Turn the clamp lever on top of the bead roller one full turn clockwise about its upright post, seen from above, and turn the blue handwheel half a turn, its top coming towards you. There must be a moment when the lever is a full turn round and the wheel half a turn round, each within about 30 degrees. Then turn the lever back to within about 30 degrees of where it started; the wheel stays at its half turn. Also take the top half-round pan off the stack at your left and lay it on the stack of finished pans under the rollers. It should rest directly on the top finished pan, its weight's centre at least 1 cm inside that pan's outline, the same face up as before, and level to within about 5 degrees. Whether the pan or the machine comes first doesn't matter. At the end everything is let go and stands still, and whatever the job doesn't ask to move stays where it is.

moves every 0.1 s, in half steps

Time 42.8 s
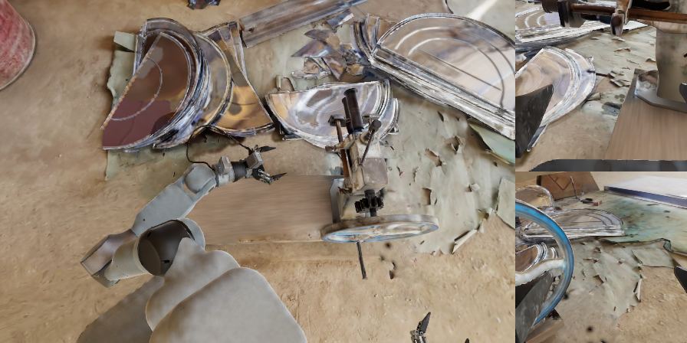C570 R614729230557525578581501441102e499740124 L516771357590529533535497406102e387743264

L476502512493490496500
L453506526489478491500
L414514547480462486493
L392514558472452480493e502482425
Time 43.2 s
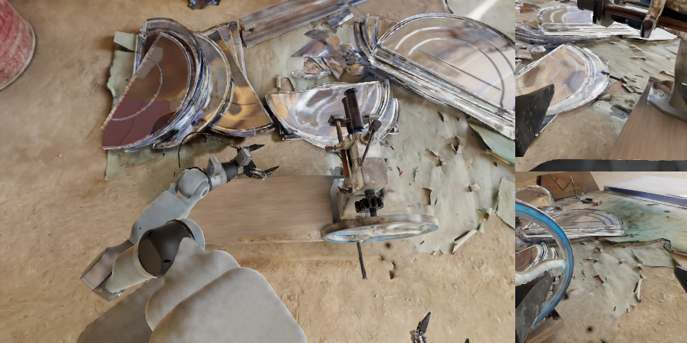C570 R614729230557525578581501441102e499740124 L504772363585525547552482416098e389743254

L375518566469446480490e497478433
L373520565471446481494
L375520563471444481492
L375518563471444478494e512494463
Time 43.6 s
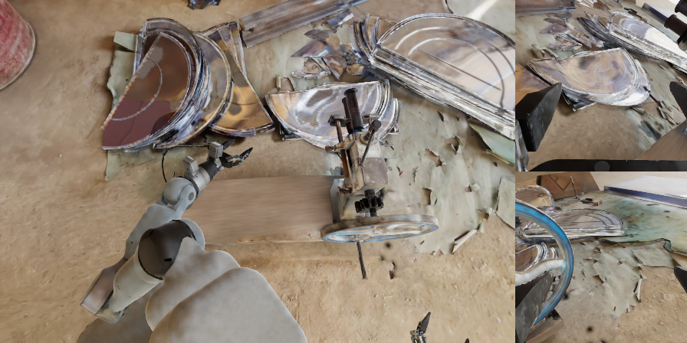C570 R614729230557525578581501441102e499740124 L478776377564527572575456450088e393742241

L376512562472446477491e502492482
L375520558472448480494
L372524555473446476492
L371524551478444474494e517514497
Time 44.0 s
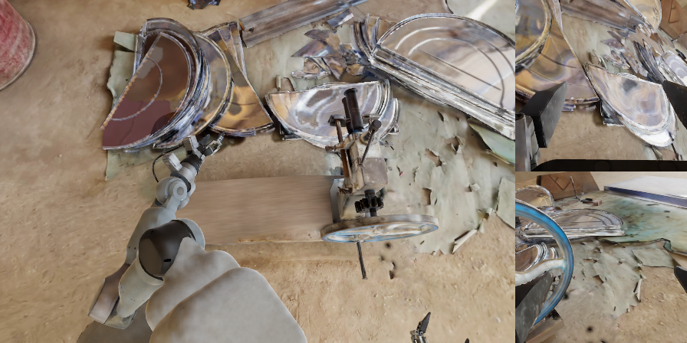C570 R614729230557525578581501441102e499740124 L451780389537534586576435493079e398744238

L365534545478444474492e504506507
L367542535478446474494
L364546529482446473492
L364548524483446471494e513516516
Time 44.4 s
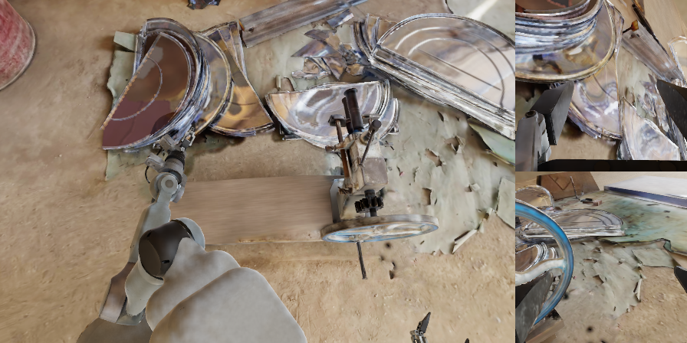C570 R614729230557525578581501441102e499740124 L428787395513542590560425527071e402748239

L363556514486444472492e498508521
L367560507488448476495
L370572495490450473493
L369572491495450474495e510514519
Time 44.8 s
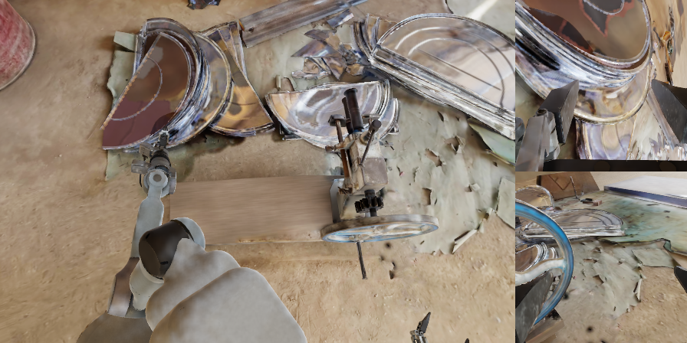C570 R614729230557525578581501441102e499740124 L401799397488550586528418551062e405751242

L370580481495450474493e498506521
L373578481496452476500
L373580478496452476494
L374578480499450476500e508516540
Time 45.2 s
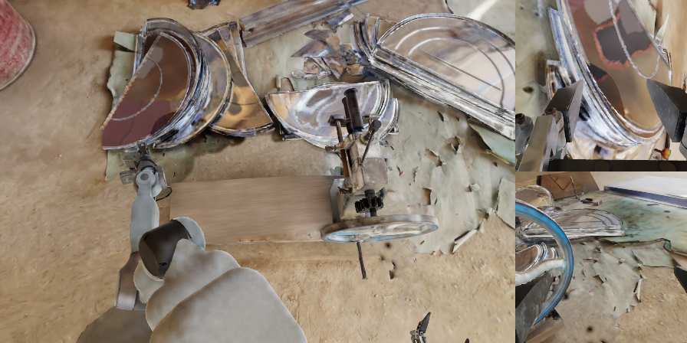C570 R614729230557525578581501441102e499740124 L372817392467557575487418556054e408755248

L377574480499452476494e498512547
L383574477496456479500
L410556482497466483500
L439540489499476487500
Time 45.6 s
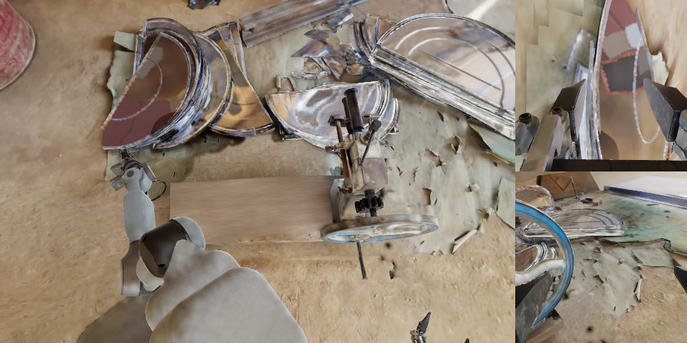C570 R614729230557525578581501441102e499740124 L352829389456563564461423550049e408757257

L469520494500488494500
L490506498e489496503
Le487494498
hold
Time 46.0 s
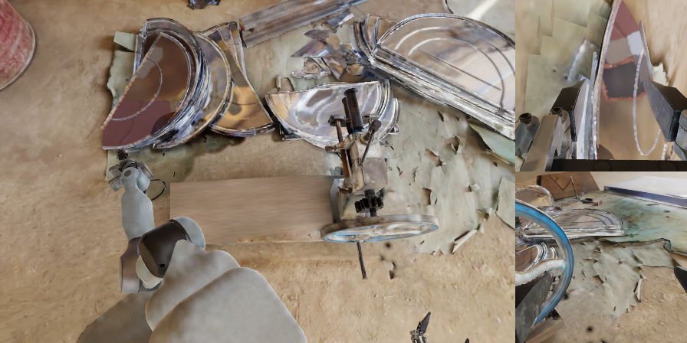C570 R614729230557525578581501441102e499740124 L349831389455564562458423548049e408757259

hold
hold
L490516510500502503500
L481532518499502504500
L470560529497504508500
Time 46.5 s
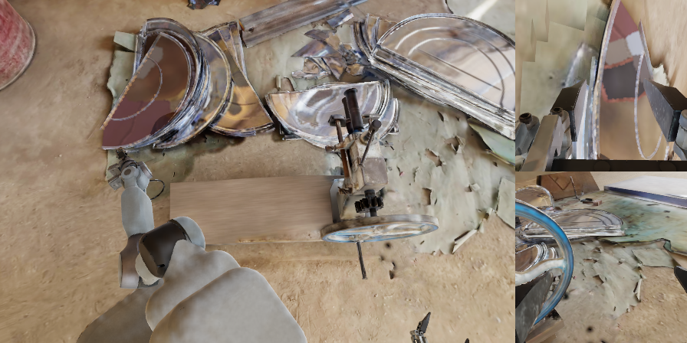C570 R614729230557525578581501441102e499740124 L346835392454562563461422548049e407757264

L458580540497506511500
L453588540496504510500
L451584539494504508500
L457564539494502503500
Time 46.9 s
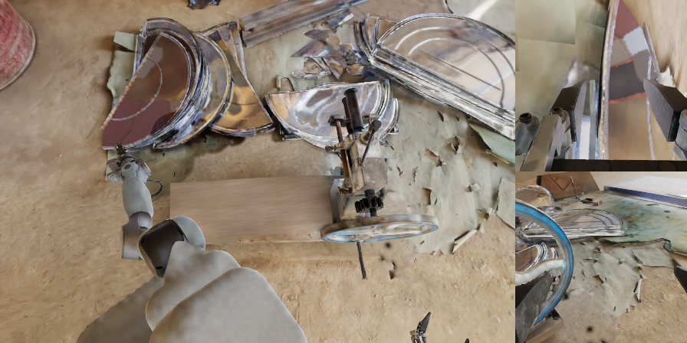C570 R614729230557525578581501441102e499740124 L338847402452559565469419550049e406757282

L461546532
L470532526
L478526521
L490522504
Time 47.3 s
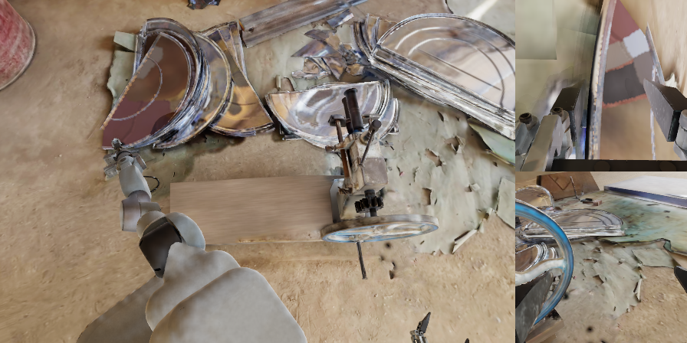C570 R614729230557525578581501441102e499740124 L330852410452559565469420551049e406751302

L500514494
L503510492
L504504499
hold
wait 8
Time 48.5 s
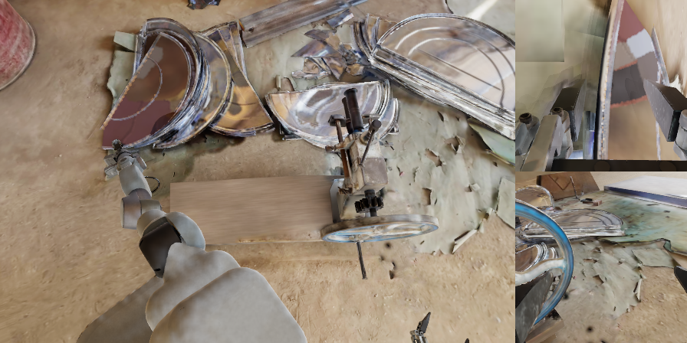C570 R614729230557525578581501441102e499740124 L331853409452560564469420552049e406750303

L500492500501500501460
L500486500501500501460
L497488500504494496462
L496494501509490489478
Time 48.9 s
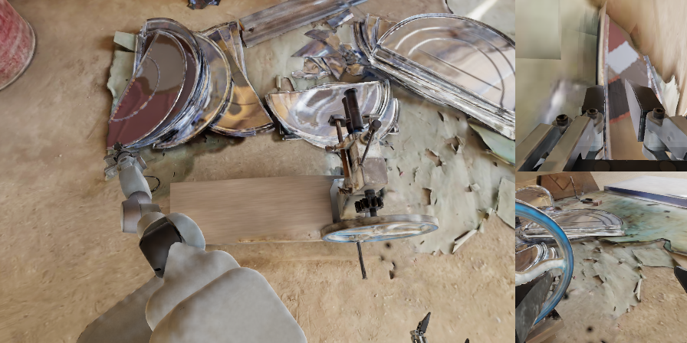C570 R614729230557525578581501441102e499740124 L331852409452559564467420549017e406752301

L499498501510488487483
L499502499509488486483
L502494493514490492484
L503488489518494499490
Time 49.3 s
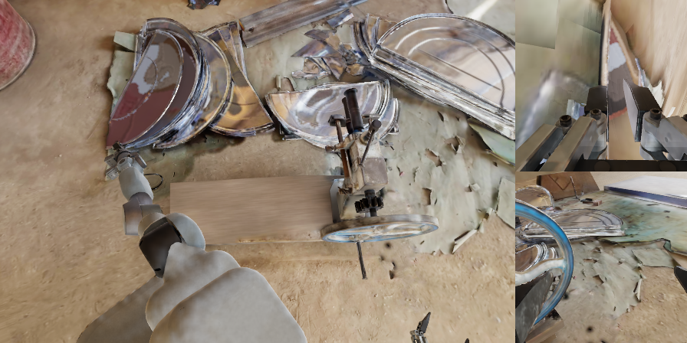C570 R614729230557525578581501441102e499740124 L331850410451556567459418539013e408753298

L510480479527494505486
L516472471534494506488
L535484447523500503491
L543484436513506502491
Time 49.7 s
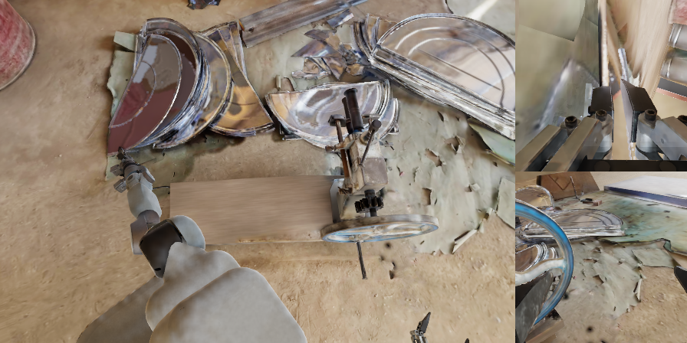C570 R614729230557525578581501441102e499740124 L336848403448544574460412524010e412759287

L548480434510510502491
L548480437508512503491
L537482455507508502491
L527486471504506501491
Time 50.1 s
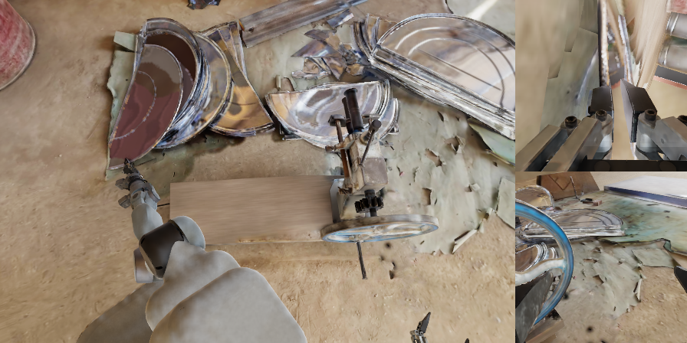C570 R614729230557525578581501441102e499740124 L346847388453540579462410523010e416762266

L513490490504504501517
L503498500503502500517
L497504503501500501534
L497506503501500501524
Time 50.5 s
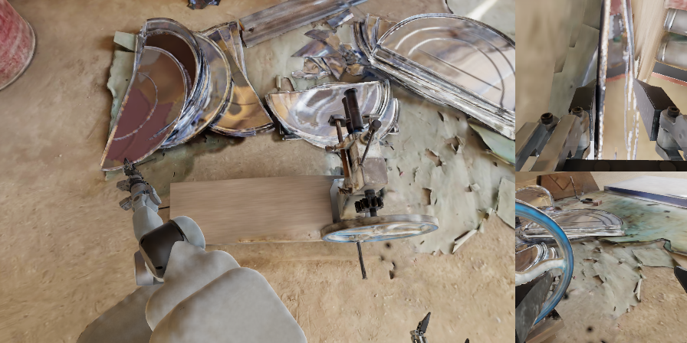C570 R614729230557525578581501441102e499740124 L347847387454539580463410522037e416762264

L500506503500500500514
Le490496501
L499496504e489496500
L496496501
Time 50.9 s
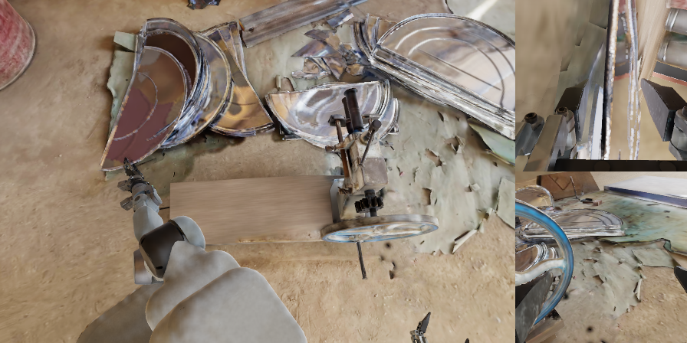C570 R614729230557525578581501441102e499740124 L348848387454539580463410523045e415762265

L496496501
L496496501
L496496501
L496496501
L496496501
L497496503
L497496503
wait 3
L520494509500506497500
L539490515499512496500
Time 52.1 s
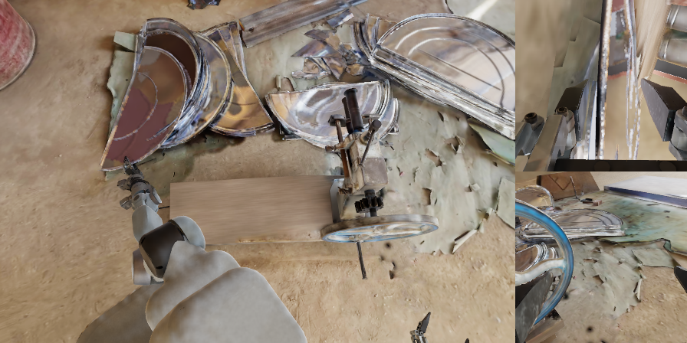C570 R614729230557525578581501441102e499740124 L348847388455539580463410523045e415761264

L560486525500520494500
L569484531500522494500
L556486540499520496500
L545490549499516496500e474492519
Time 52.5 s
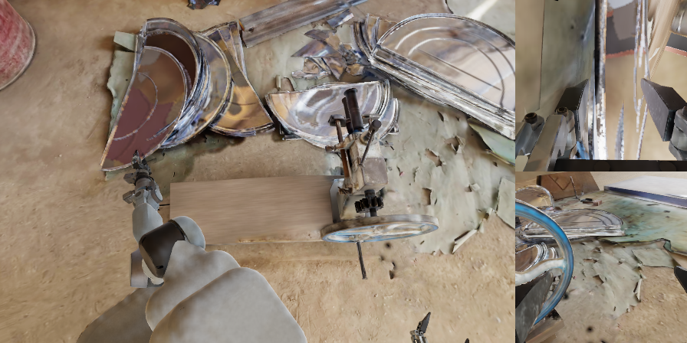C570 R614729230557525578581501441102e499740124 L360845394468541585463412529045e413761262

L522494548500510497500e474492531
L511502540499508499500
L504508516
L504504504
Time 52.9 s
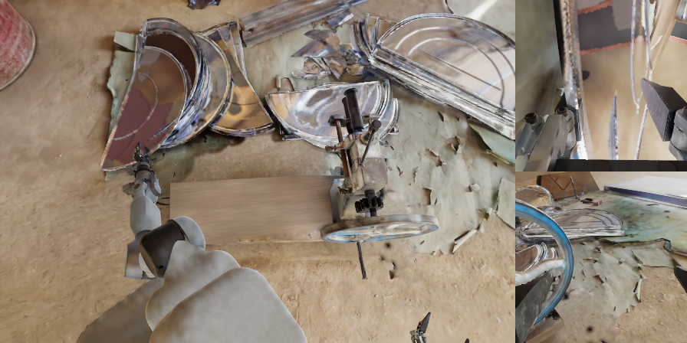C570 R614729230557525578581501441102e499740124 L363843402473542587463412531045e409759268

L503506497
L503504497
L503504497
L504502499
L504502499
L503504497
L503506497
L503506497
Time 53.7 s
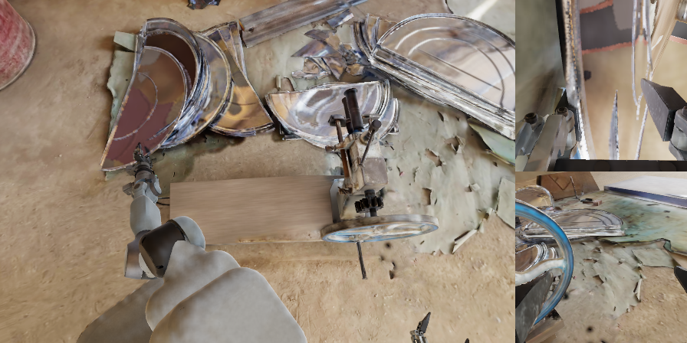C570 R614729230557525578581501441102e499740124 L363843402473542587463412531045e409759268

L503504497
hold
hold
L501496499500500500460
L501490499500500500460
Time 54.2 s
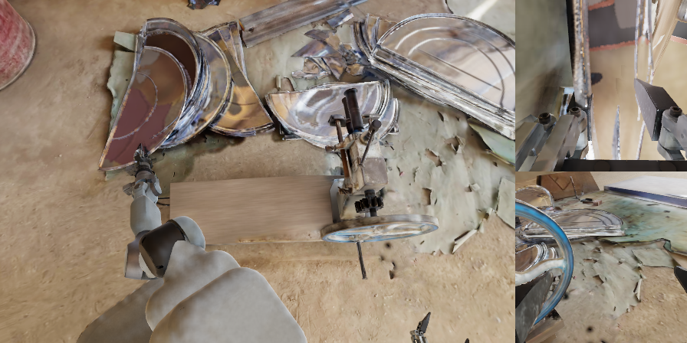C570 R614729230557525578581501441102e499740124 L363843402473542587463412531027e410759267

L500484500500500500467
L501482501500500500479
L504464501507502507479
L504444501511506514480e482488473
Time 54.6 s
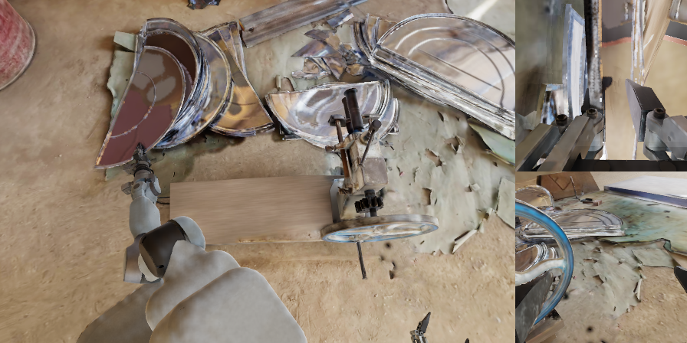C570 R614729230557525578581501441102e499740124 L362837402472538588466410528016e409759264

L510430502514508520482e476484467
L516422502517510523486
L530418505519510523490
L534408512521508524491
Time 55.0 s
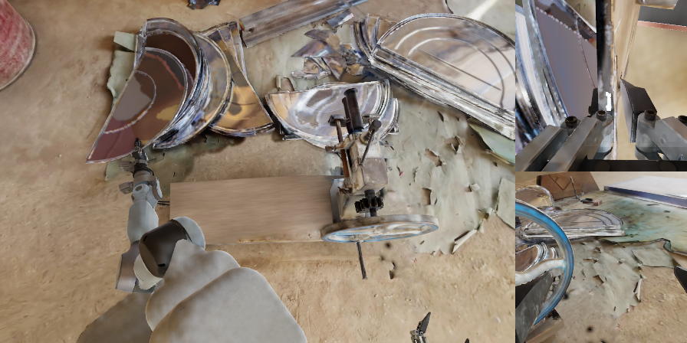C570 R614729230557525578581501441102e499740124 L365821402472523593483403519009e406756258

L542398520524508524491
L548392523527510524491e482488490
L542394526527510522491e475486500
L538408525521508519491
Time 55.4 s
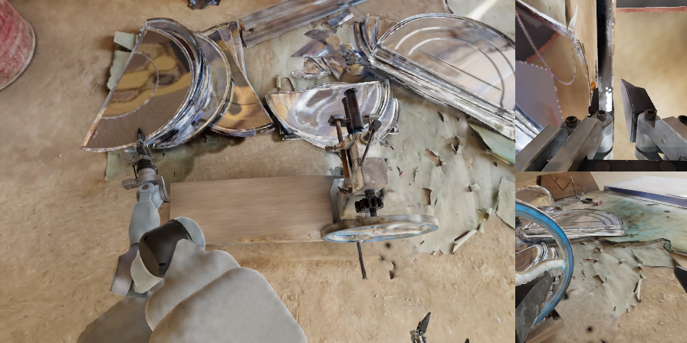C570 R614729230557525578581501441102e499740124 L373805405475505597500400505009e404755256

L522444517513504510491
L510468510508502503491
L503482506
L501482507
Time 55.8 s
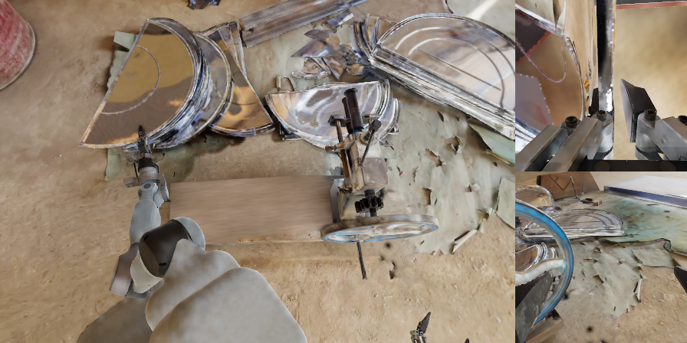C570 R614729230557525578581501441102e499740124 L374802406475502597503400503009e403754256

L501480507
L503480509
L503478509
L503478509
L503478509
L503478509
L503478509
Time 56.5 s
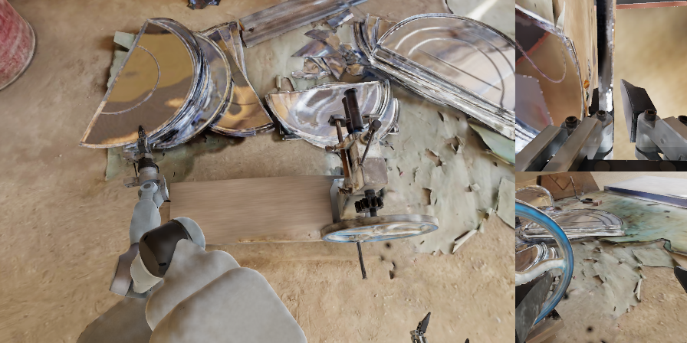C570 R614729230557525578581501441102e499740124 L374802406475501597503400502009e403754256

L504482507
L501486504
L500492503
L499496501
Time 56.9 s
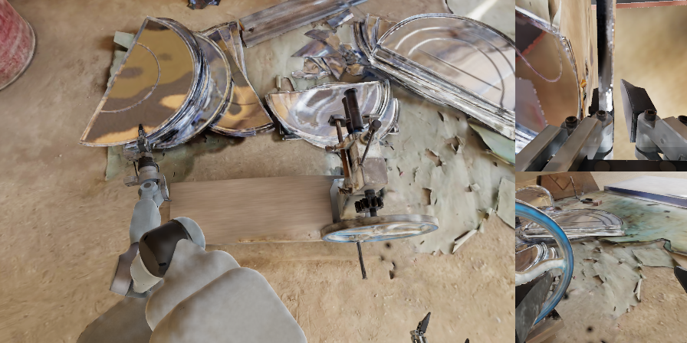C570 R614729230557525578581501441102e499740124 L375800407476500597503400501009e403754256

L499496501
L499496501
L499496501
L499496501
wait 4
L518500510500504500491
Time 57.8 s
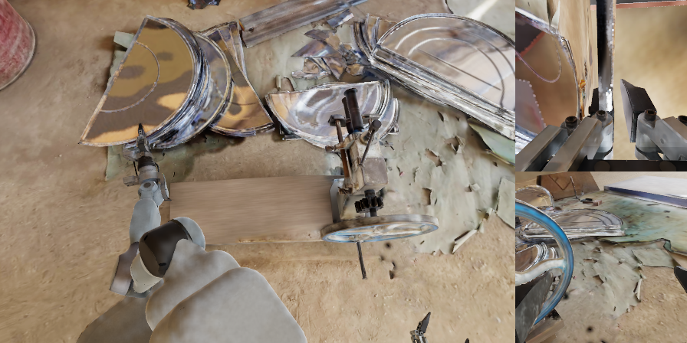C570 R614729230557525578581501441102e499740124 L375800407476500597503400501009e403754256

L536500520500508500491
L572502536500516500491
L594504548499520499491e487498535
L617506560499524499491e488500548
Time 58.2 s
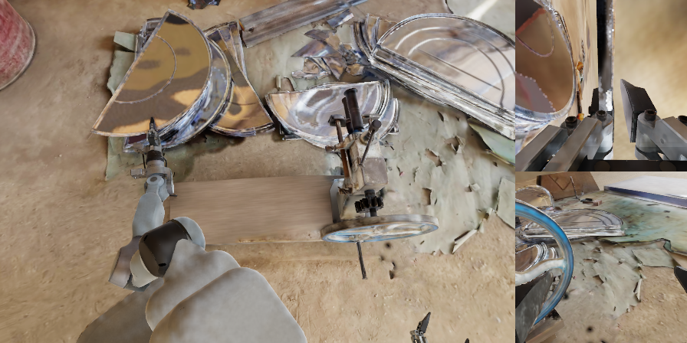C570 R614729230557525578581501441102e499740124 L389799415487499599503400500009e402755262

L626506564499526501491
L636510560497528500491
L636510557497526500491
L638508547497526500491
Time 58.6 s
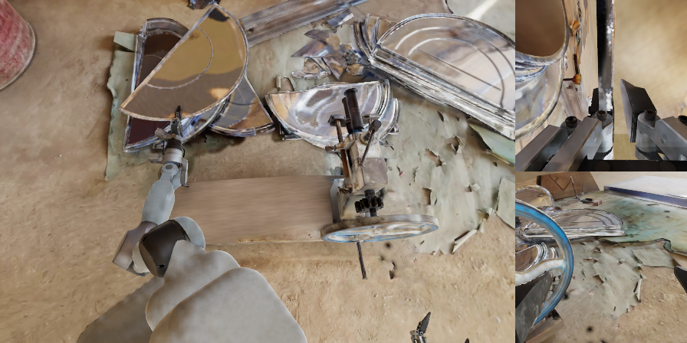C570 R614729230557525578581501441102e499740124 L416799428506500600504400500009e403756273

L641510539497528500491
L645512526497530500491
L645514518494528500491
L646514509493528501491
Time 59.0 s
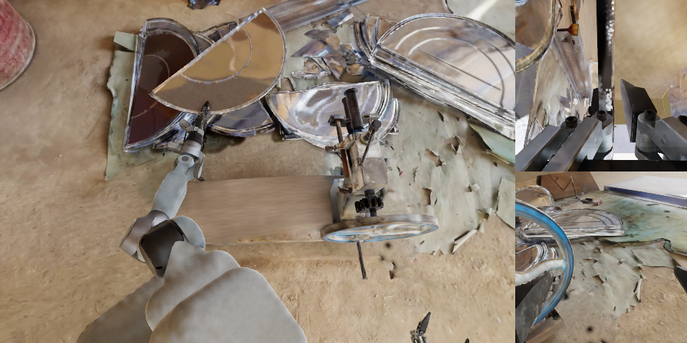C570 R614729230557525578581501441102e499740124 L445801433527502596505400501009e407757282

L647512502496528501491
L649510495496528501491e532512527
L649514489493528501491
L646512486493526501491
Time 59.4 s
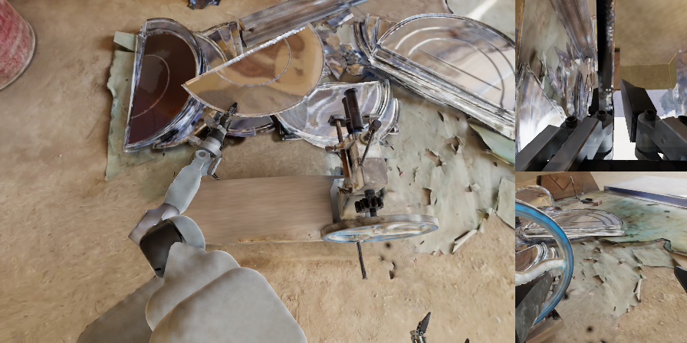C570 R614729230557525578581501441102e499740124 L471802432543506590507400503009e412759287

L646512486494528500491
L646512486494528500491
L644516485494526503491
L640520481494524503491
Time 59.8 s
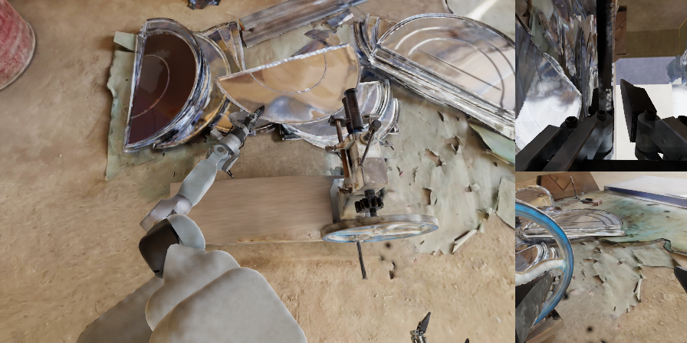C570 R614729230557525578581501441102e499740124 L503805429562510578510401505009e420759297

L639520479494526503491
L633528476494524503491
L629532475494522503491e573504532
L621542469493520504491e576504527
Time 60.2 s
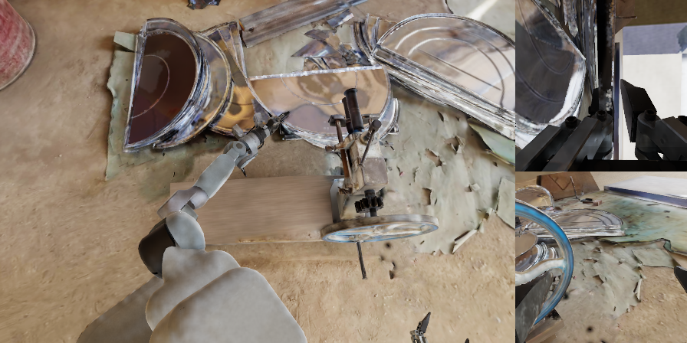C570 R614729230557525578581501441102e499740124 L526810425573514567514401506009e431760304

L615546463491520503491
L595552469493516504491
L582558473493512504491
L551566481493508504491
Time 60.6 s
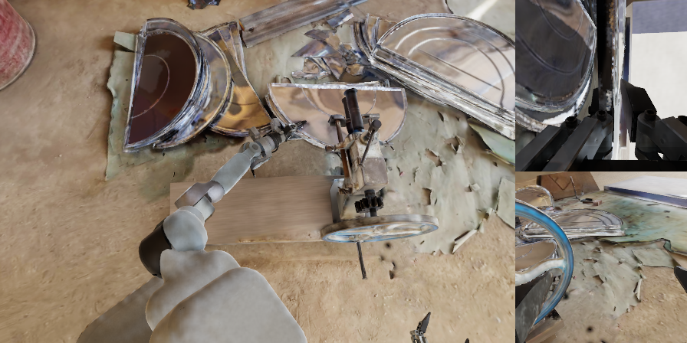C570 R614729230557525578581501441102e499740124 L546821419580519557518402508009e445758310

L527570488491504506491
L507574496488500514505
L506574494486498520500
L504580487480500525515
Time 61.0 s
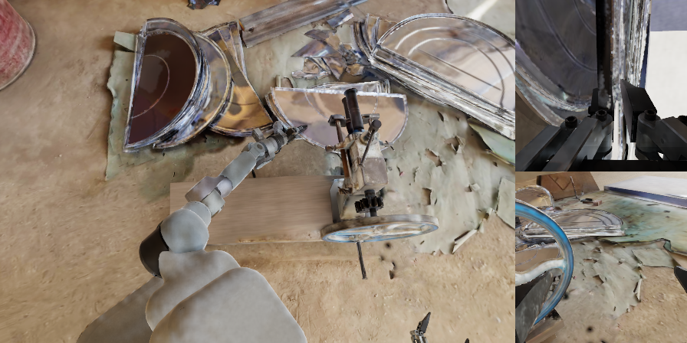C570 R614729230557525578581501441102e499740124 L547834420577531555528405515012e453756315

L504578485478502527515
L500568483480502525523
L497562483483500525516
L485562476484500524517
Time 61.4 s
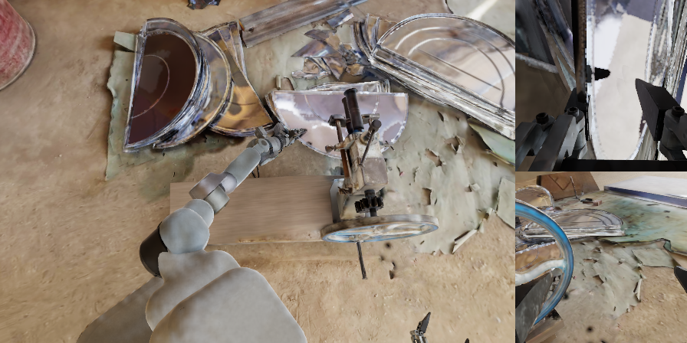C570 R614729230557525578581501441102e499740124 L546845418570551550544414526038e455755317

L479558470484502521510
L475544466490502513506
L474528467496500504500
L479522476
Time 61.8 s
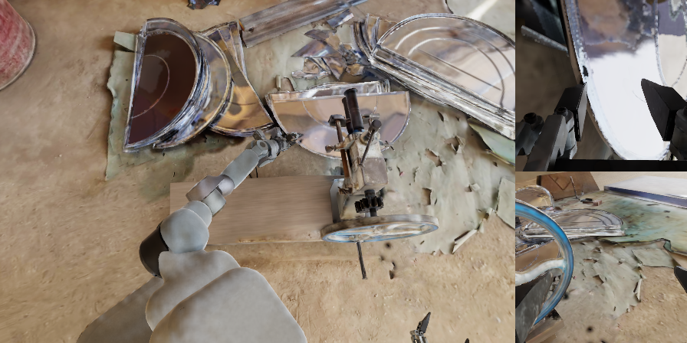C570 R614729230557525578581501441102e499740124 L542850415567557547549418530046e453756315

L490518484
L499514490
L496516487
L496516487
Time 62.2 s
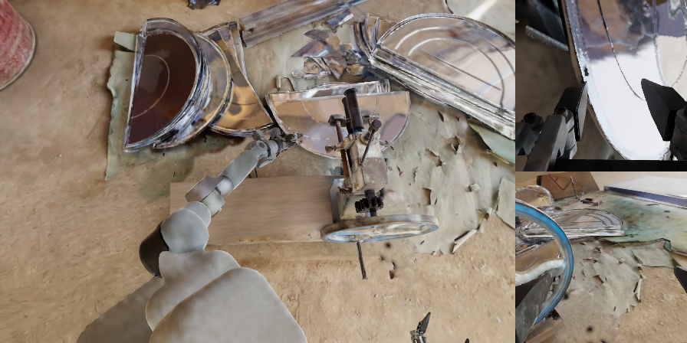C570 R614729230557525578581501441102e499740124 L541850414567557547548418530046e452756314

L497516489
L497516489
L497516489
L496518487
L496518487
L497516489
L497516489
L497516489
L469516480
L442516472
L418474468
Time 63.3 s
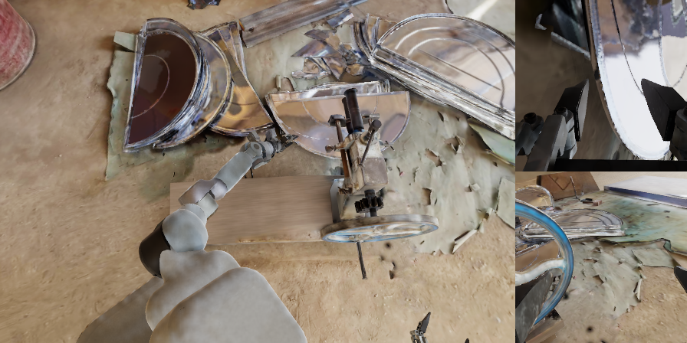C570 R614729230557525578581501441102e499740124 L536850413567557547548418530046e447758312

L417428463
L438400474
L455406477
L479450481
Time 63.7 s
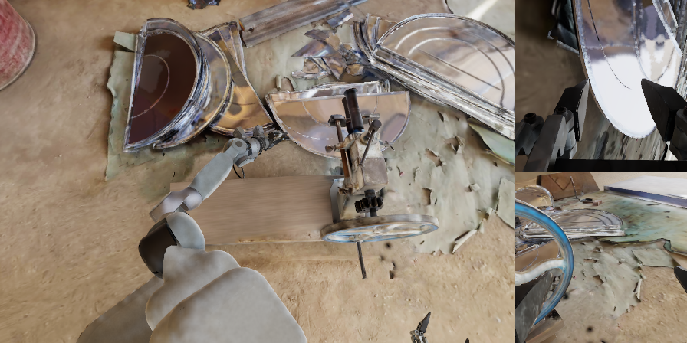C570 R614729230557525578581501441102e499740124 L522832408567557547549418530046e425759302

L493490487
L499514487
L497516489
L497516489
L497516489
L497516489
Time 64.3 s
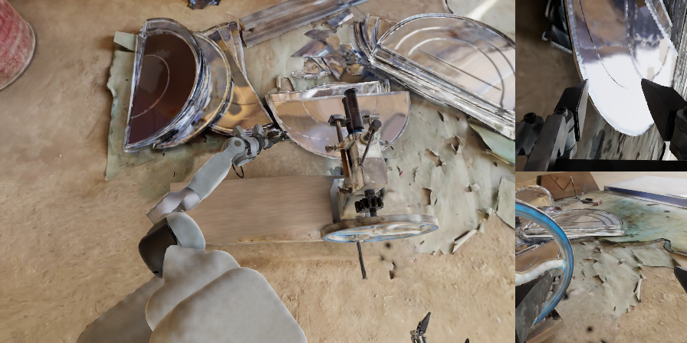C570 R614729230557525578581501441102e499740124 L522830408567557547549418530046e423759301

L497516489
L499512490
L500508492
L500504494
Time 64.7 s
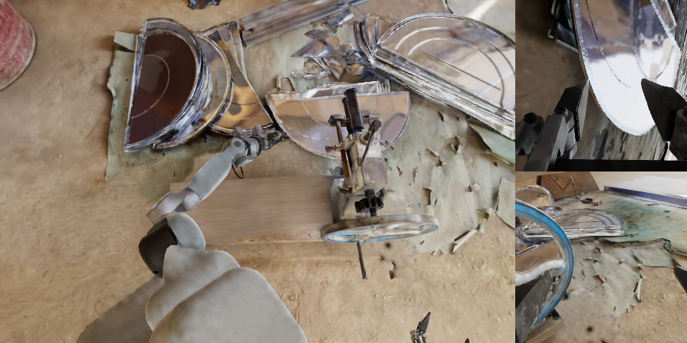C570 R614729230557525578581501441102e499740124 L521832407567558547549419531046e423759301

L500504497
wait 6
R493512504499496501500 L507476485503506503500
R489524508497492503500 L510452470507510507500
R480546514496486504491e513456459 L519416456511516511493
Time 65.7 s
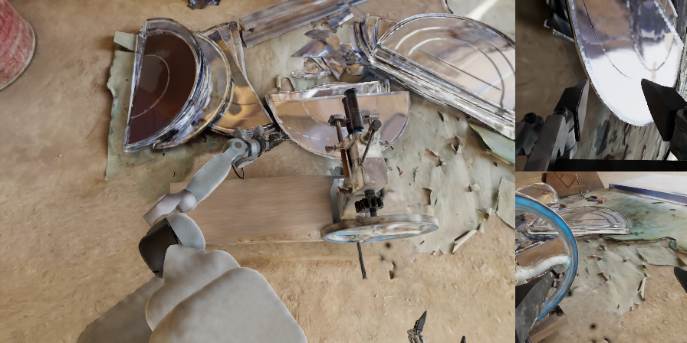C570 R612731231555526580582501443102e499740124 L522829404567559545553420528046e421759300

R474558517493482504491e519446451 L522398448515520513493
R466580519490478507486 L532378441518524513490
R461584524491476508491 L531376434518526516493
R461588524490474510487 L533368431518526513491
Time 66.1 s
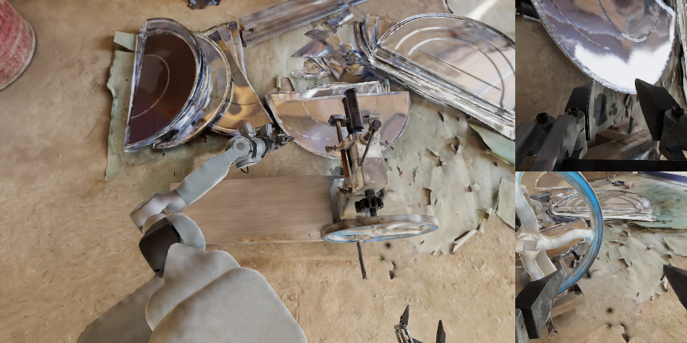C570 R605744236541532586590501457087e504731116 L527808392566563541565425511035e411755299

R463586525490474507491e550470477 L532370430517526514494
R464586524490474507487e554474481 L532372430518526516491
R459588523490472510491 L533370431520526514494
R463584525491474508487 L536370428518528513491
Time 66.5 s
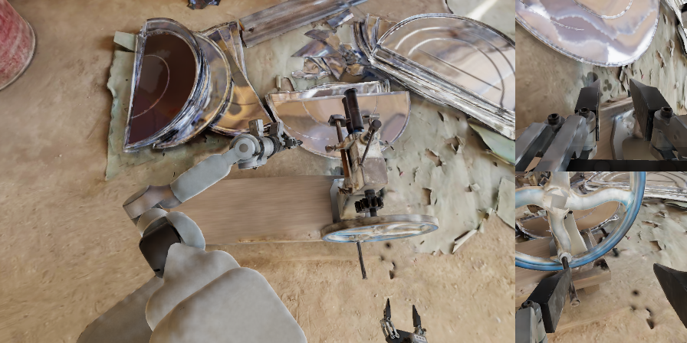C570 R597761241521539590597504476073e514726113 L532784378565567536574434491025e407750305

R464584526491474506491 L535370430518528513494
R463582528491474506487 L532370433518526513491
R466580528491476506491 L533370431518526513493e521444596
R471570534493480504489 L532372433520526514491e531426612
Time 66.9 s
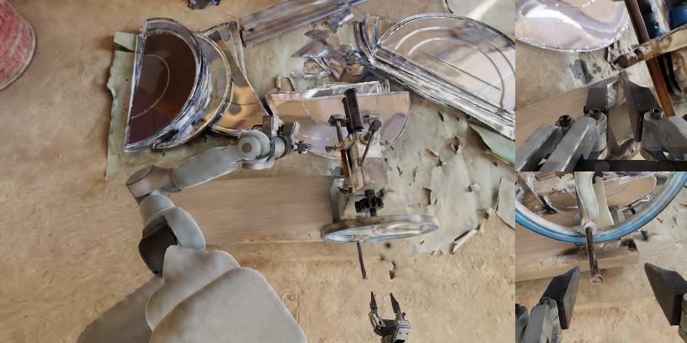C570 R589777247503545589600507494058e527727114 L538759363563571531577444470015e410743320

R475562538494484506493 L531374434521526516494
R481552541496488504493 L541374433520526514494
R488546542497492503495 L548374434520526514500e583384617
R491536545499496501495 L572388442521528513493e586330626
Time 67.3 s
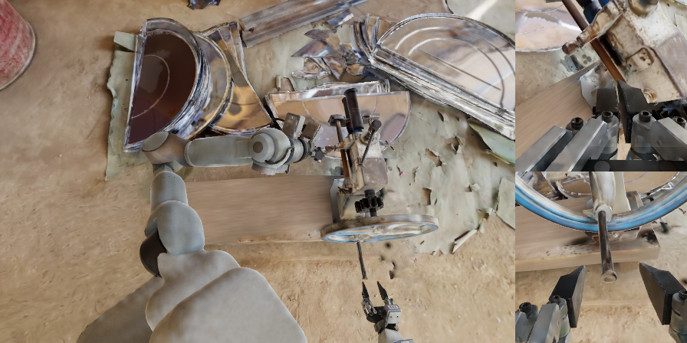C570 R585788255493548588600509503049e534732120 L545735348560575527576458450004e425726342

R491532545 L584408457525528517500
R494526545 L609452472520524517500
R497524542 L627480490517520514500e640422529
R499522542 L622506499511514511500e622456507
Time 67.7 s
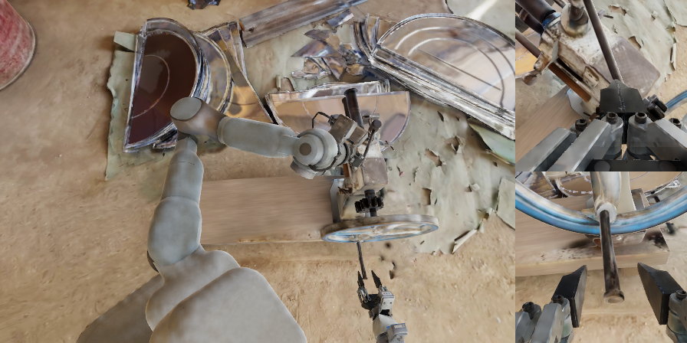C570 R583794265493548587600509503046e536740128 L570724340557578527567475431000e452701356

R497524542 L610512504508506509500
R497520534 L582514504504502504500
R500514525 L557512504e542472498
R501508513 L525506509e513472504
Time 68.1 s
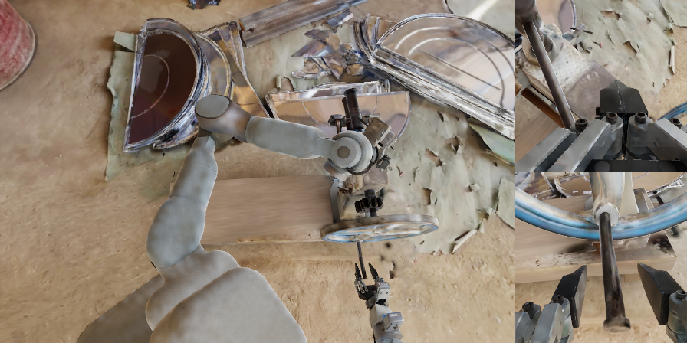C570 R583798271493548587600509503046e537744132 L585726340556578527566478428000e466698355

R500502506 L507500507
hold
hold
hold
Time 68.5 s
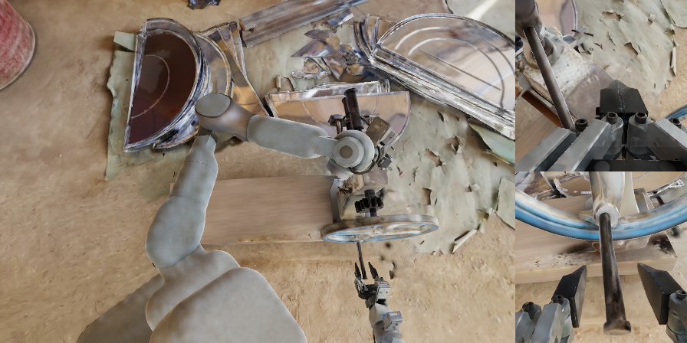C570 R583798271493548587600509503046e537744133 L586726341555579528567479429000e466696355

R501502501500500500474 L500522500
R500502500500498500474 L500544500
R508502500500498494481 L482554498e470494507
R516502499500500489494 L467548501e459484512
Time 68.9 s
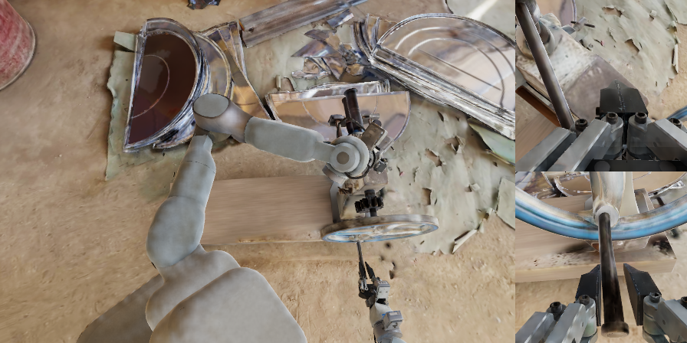C570 R583798272493548587600507504021e537744133 L584734341556578528567478429000e462697356

R528502500500500480500 L450524509
R542502501500502472500 L440510510
R558498499502502462500 L422500531
R566494500502500456500 L406500550e381474504
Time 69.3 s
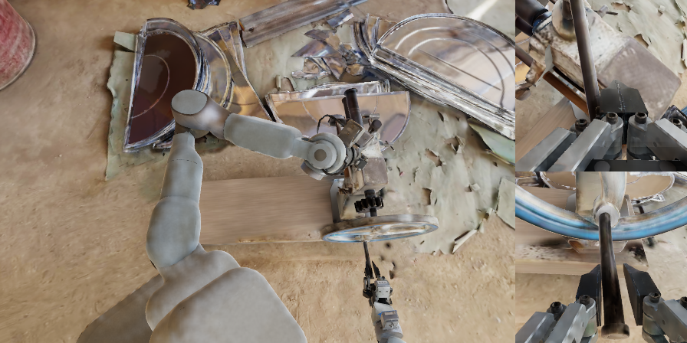C570 R591798272503547588599484505021e538744133 L571736346556578527566478428000e448694357

R578484500502500448500 L413502579e381472498
R589474500504502438500 L428502592
R589462500505502436500 L453502610
R585454501504502438500 L473500621
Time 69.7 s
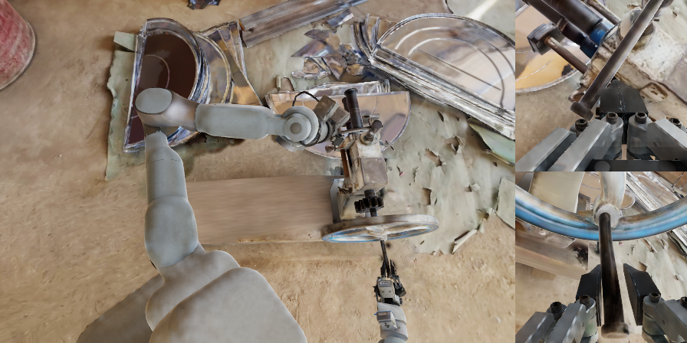C570 R606793273522540589582443505021e539743133 L559736364556579527565478427000e430690356

R576444501504500438500 L504500625
R571436501504500438500 L525500623
R561428502504500438500 L555498608
R555420502505500436500 L574496599
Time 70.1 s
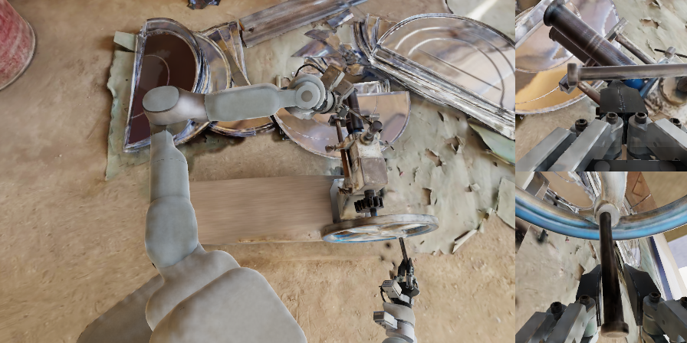C570 R616783274535527590553416505021e540743133 L564737384555579527566479428000e434691357

R544414502505500436500 L595496572
R535410502507500438500 L604498555
R523406500505500439500 L609498523e610464499
R513404502505500436500 L609498506e610468490
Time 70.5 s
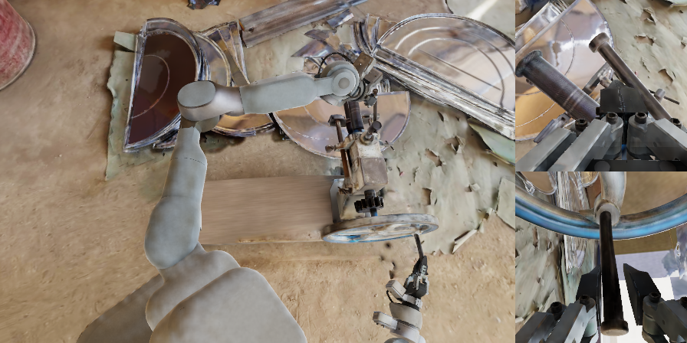C570 R622768274542507591510401503021e541742133 L586737393556579527566478428000e456688358

R499402501505498436500 L605498473
R490402501507498438500 L597498450
R477406503507498438500 L579500426
R467408504507498438500 L565500406
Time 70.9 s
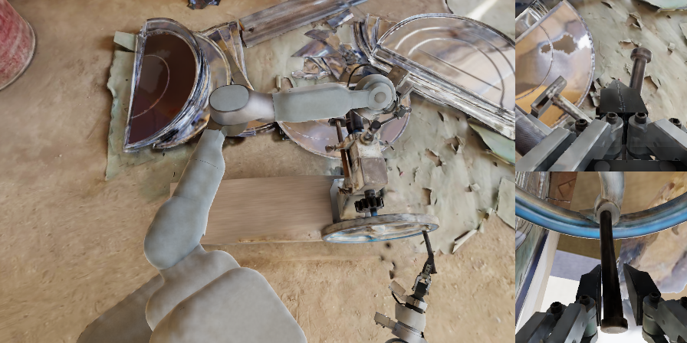C570 R620749274539484591459409501021e542740132 L607736382555578529567479429000e476685354

R455414502507496438500 L537502392e536490488
R446418502507496438500 L519502379e521492493
R436428501505496436500 L488502381
R431436500504496438500 L469500379
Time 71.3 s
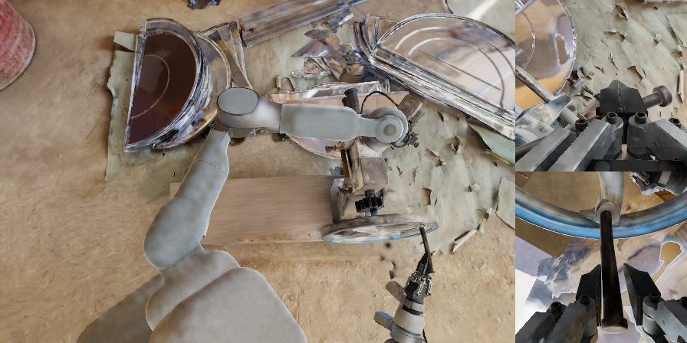C570 R609735274526467591422437499021e543739131 L609736359555578529568479430000e479685353

R428448500505496442500 L439502392
R428458500505496448500 L421502407
R436470501503496458500 L402502431
R445480501503496463500 L392502446
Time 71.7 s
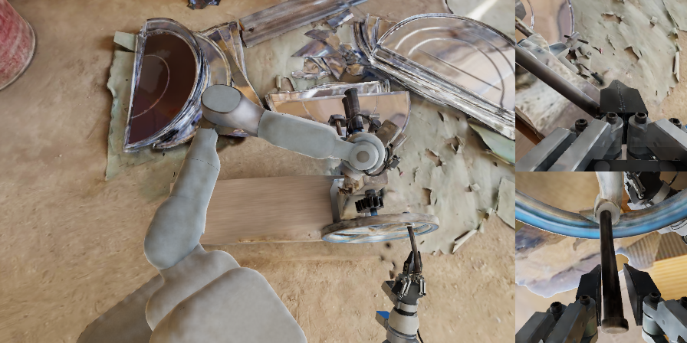C570 R597729273511458590405469497021e543739130 L592736344555578529567478429000e469686356

R458488499502496473500e477520508 L410504473
R469492500502496482500e469526511 L435504485
R487496498502500493500 L468502495
R496498499 L489500497
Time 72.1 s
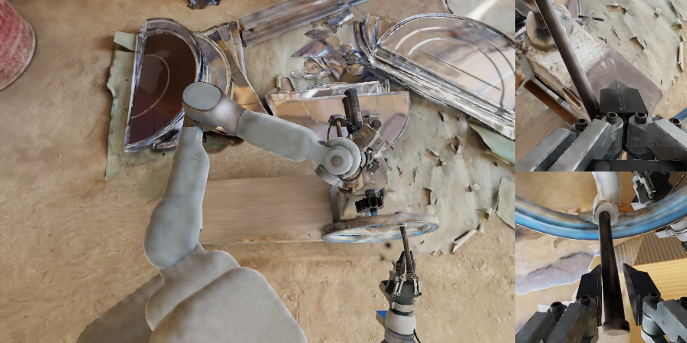C570 R592728273505456590402480495020e540742132 L581736341555578528567479428000e458686358

hold
hold
hold
R500498500500500500526 L500468500
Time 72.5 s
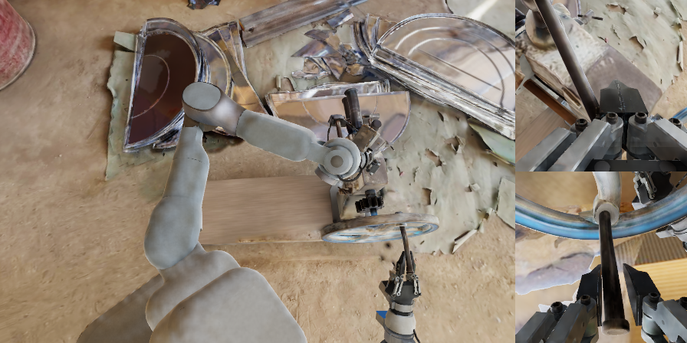C570 R592727273505456590402480496024e539742131 L581736341555579528567479429000e457686358

R500498500500500500526 L503436500
R502500470500500500519 L467442515
R502500439500500500506e465488470 L425470529
R507502412e453476457 L423522536
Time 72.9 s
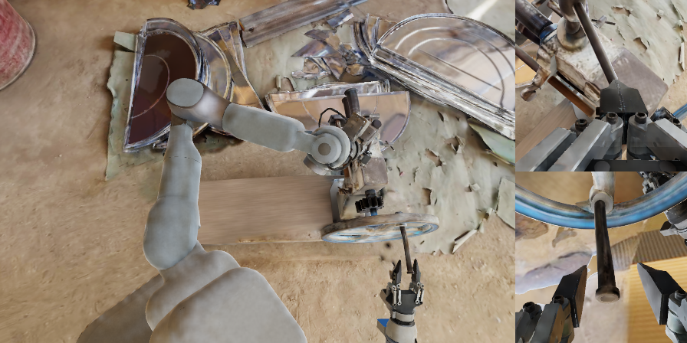C570 R591727268504456590402481495046e537740128 L573728344555579528567479429000e450683359

R511500397 L449552528
R510504410 L492556497
R507504429 L530536471
R505504462e466504494 L581512460
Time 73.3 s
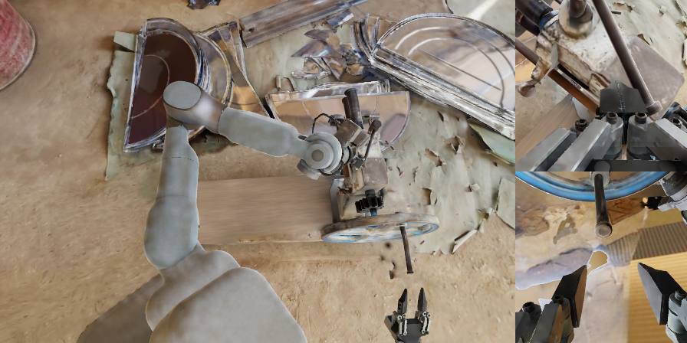C570 R592726249504456590402480495046e530733119 L573736344555578528566478428000e450686358

R506506489e466524511 L606506472
R507502496 L619500499
R506500497 L617500526
R504502499 L607500561
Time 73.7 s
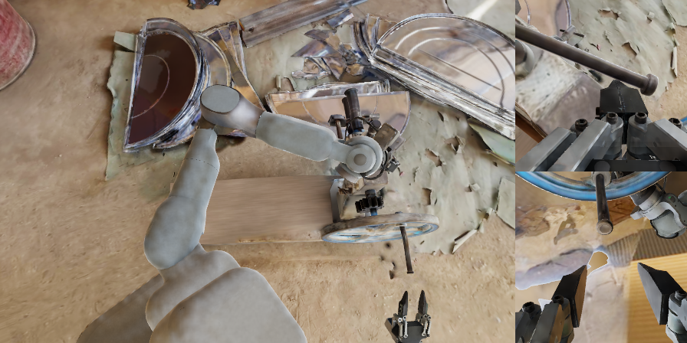C570 R592726248504456590402480495046e526735121 L594736342556579527566478428000e469687356

R503502500e484516510 L598500581
R503502500e481520512 L572498608
R506498497 L555498620
R504498499 L522500632
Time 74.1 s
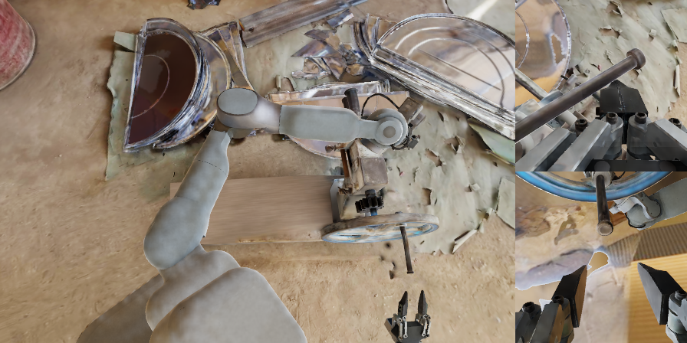C570 R592727248505456590402480495046e524738122 L611736362556578527565478427000e479685353

L500500632
L466502631
Re491512508 L443500625
Re490512510 L417502604
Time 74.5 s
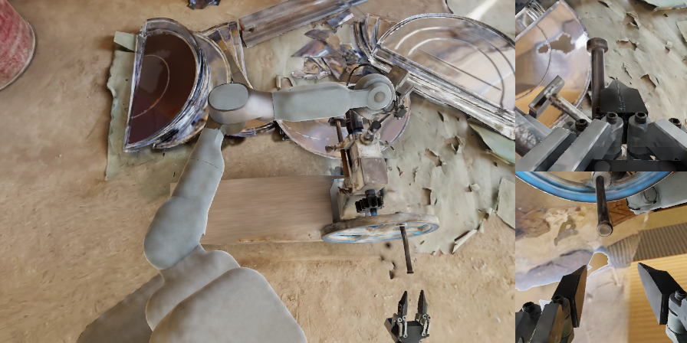C570 R592727248505456590402480495046e523739123 L604736386556578527566478428000e472684355

R504500499 L401502582
L388504548e394482520
L382504520e384480515
L380506486
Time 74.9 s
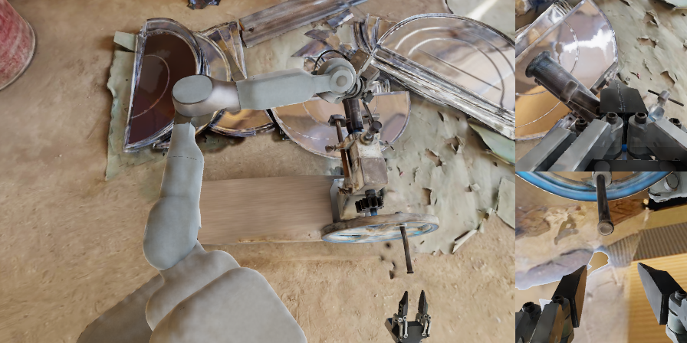C570 R593727248505456590402480495046e523739123 L581736395555578528567478429000e451682358

L386504460
L403504427
L415504407
L442504383
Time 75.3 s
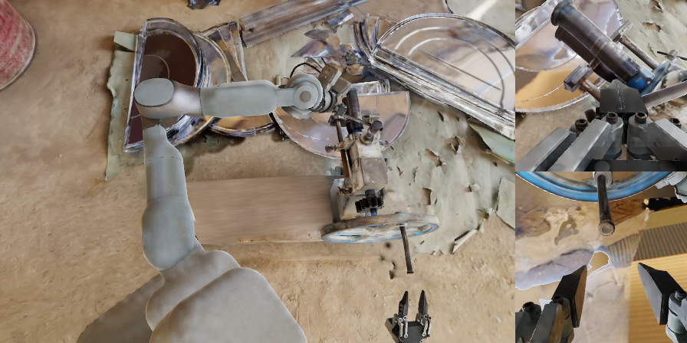C570 R593727248505456590402480495046e523739123 L561736382555578529568478430000e431681357

L461504374
Re491508506 L493504367
Re491508506 L515502369
L546502378
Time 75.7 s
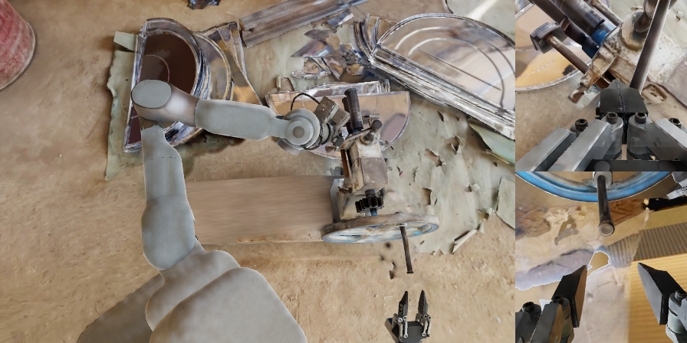C570 R593727248505456590402480495046e522740124 L561736358555578529568478430000e432682357

L567502388
L563502425
L552502455e569512502
L526500489e534512500
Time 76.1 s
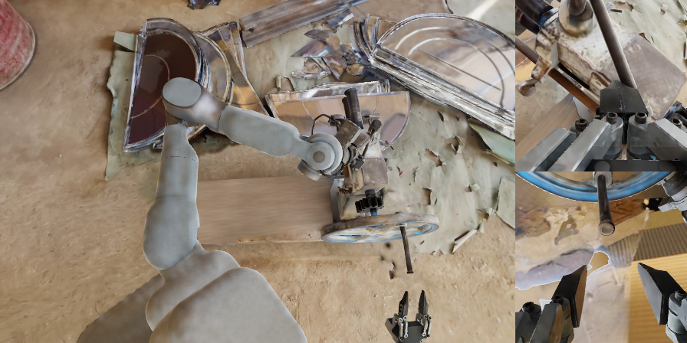C570 R593727248505456590402480495046e522740124 L572736344555579528566479428000e447682359

L510500496
hold
hold
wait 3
L486476503500500500514
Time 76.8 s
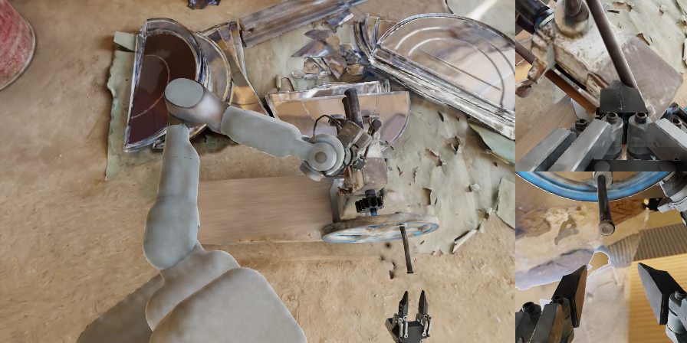C570 R593727248505456590402480495046e522740124 L572736344555579528567479429000e448683359

L473452504500500500506
L442426498501500499524
L417418489501500499520
L428432486501502499528
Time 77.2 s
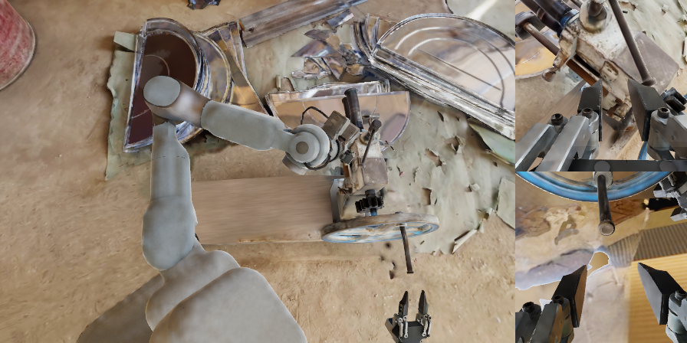C570 R593727248505456590402480495046e522740124 L559723343554579528567479429026e438679358

L451452487500502497517
L476478493501502499510
L493492498
hold
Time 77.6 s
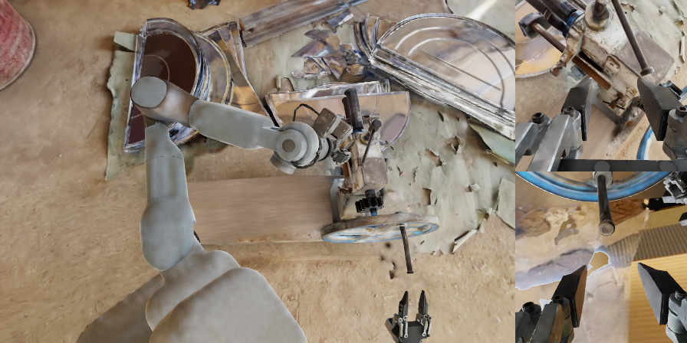C570 R593727248505456590402480495046e522740124 L555719342555579528567478429039e433678357

hold
hold
hold
hold
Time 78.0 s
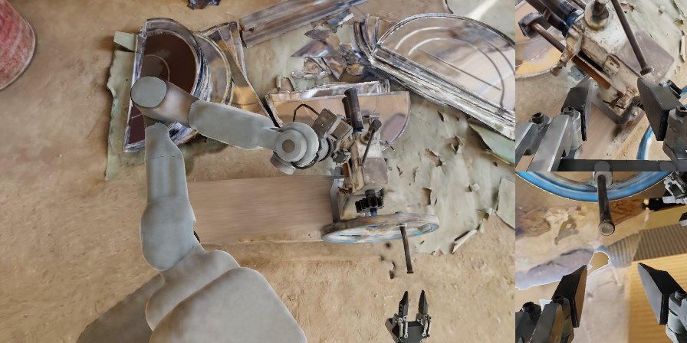C570 R593727248505456590402480495046e522740124 L554719342555579528566479428039e433678357

hold
hold
hold
hold
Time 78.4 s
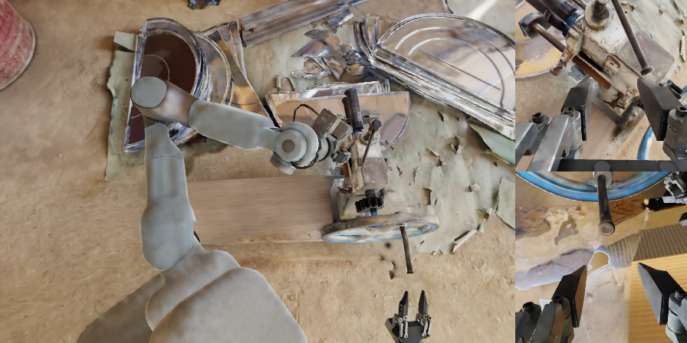C570 R593727248505456590402480495046e522740124 L554719342555579528566479428039e433678357

hold
hold
hold
hold
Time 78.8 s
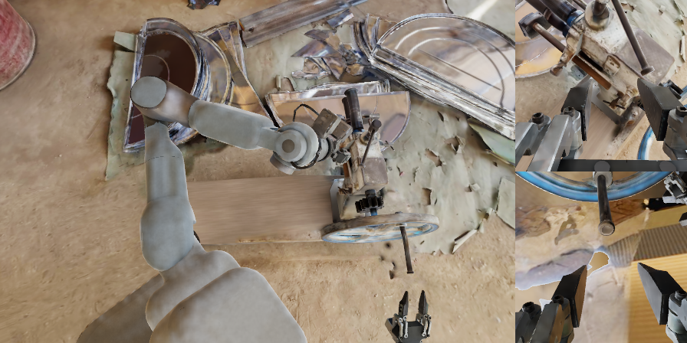C570 R593727248505456590402480495046e522740124 L554719342555579528566479428039e433678357

done
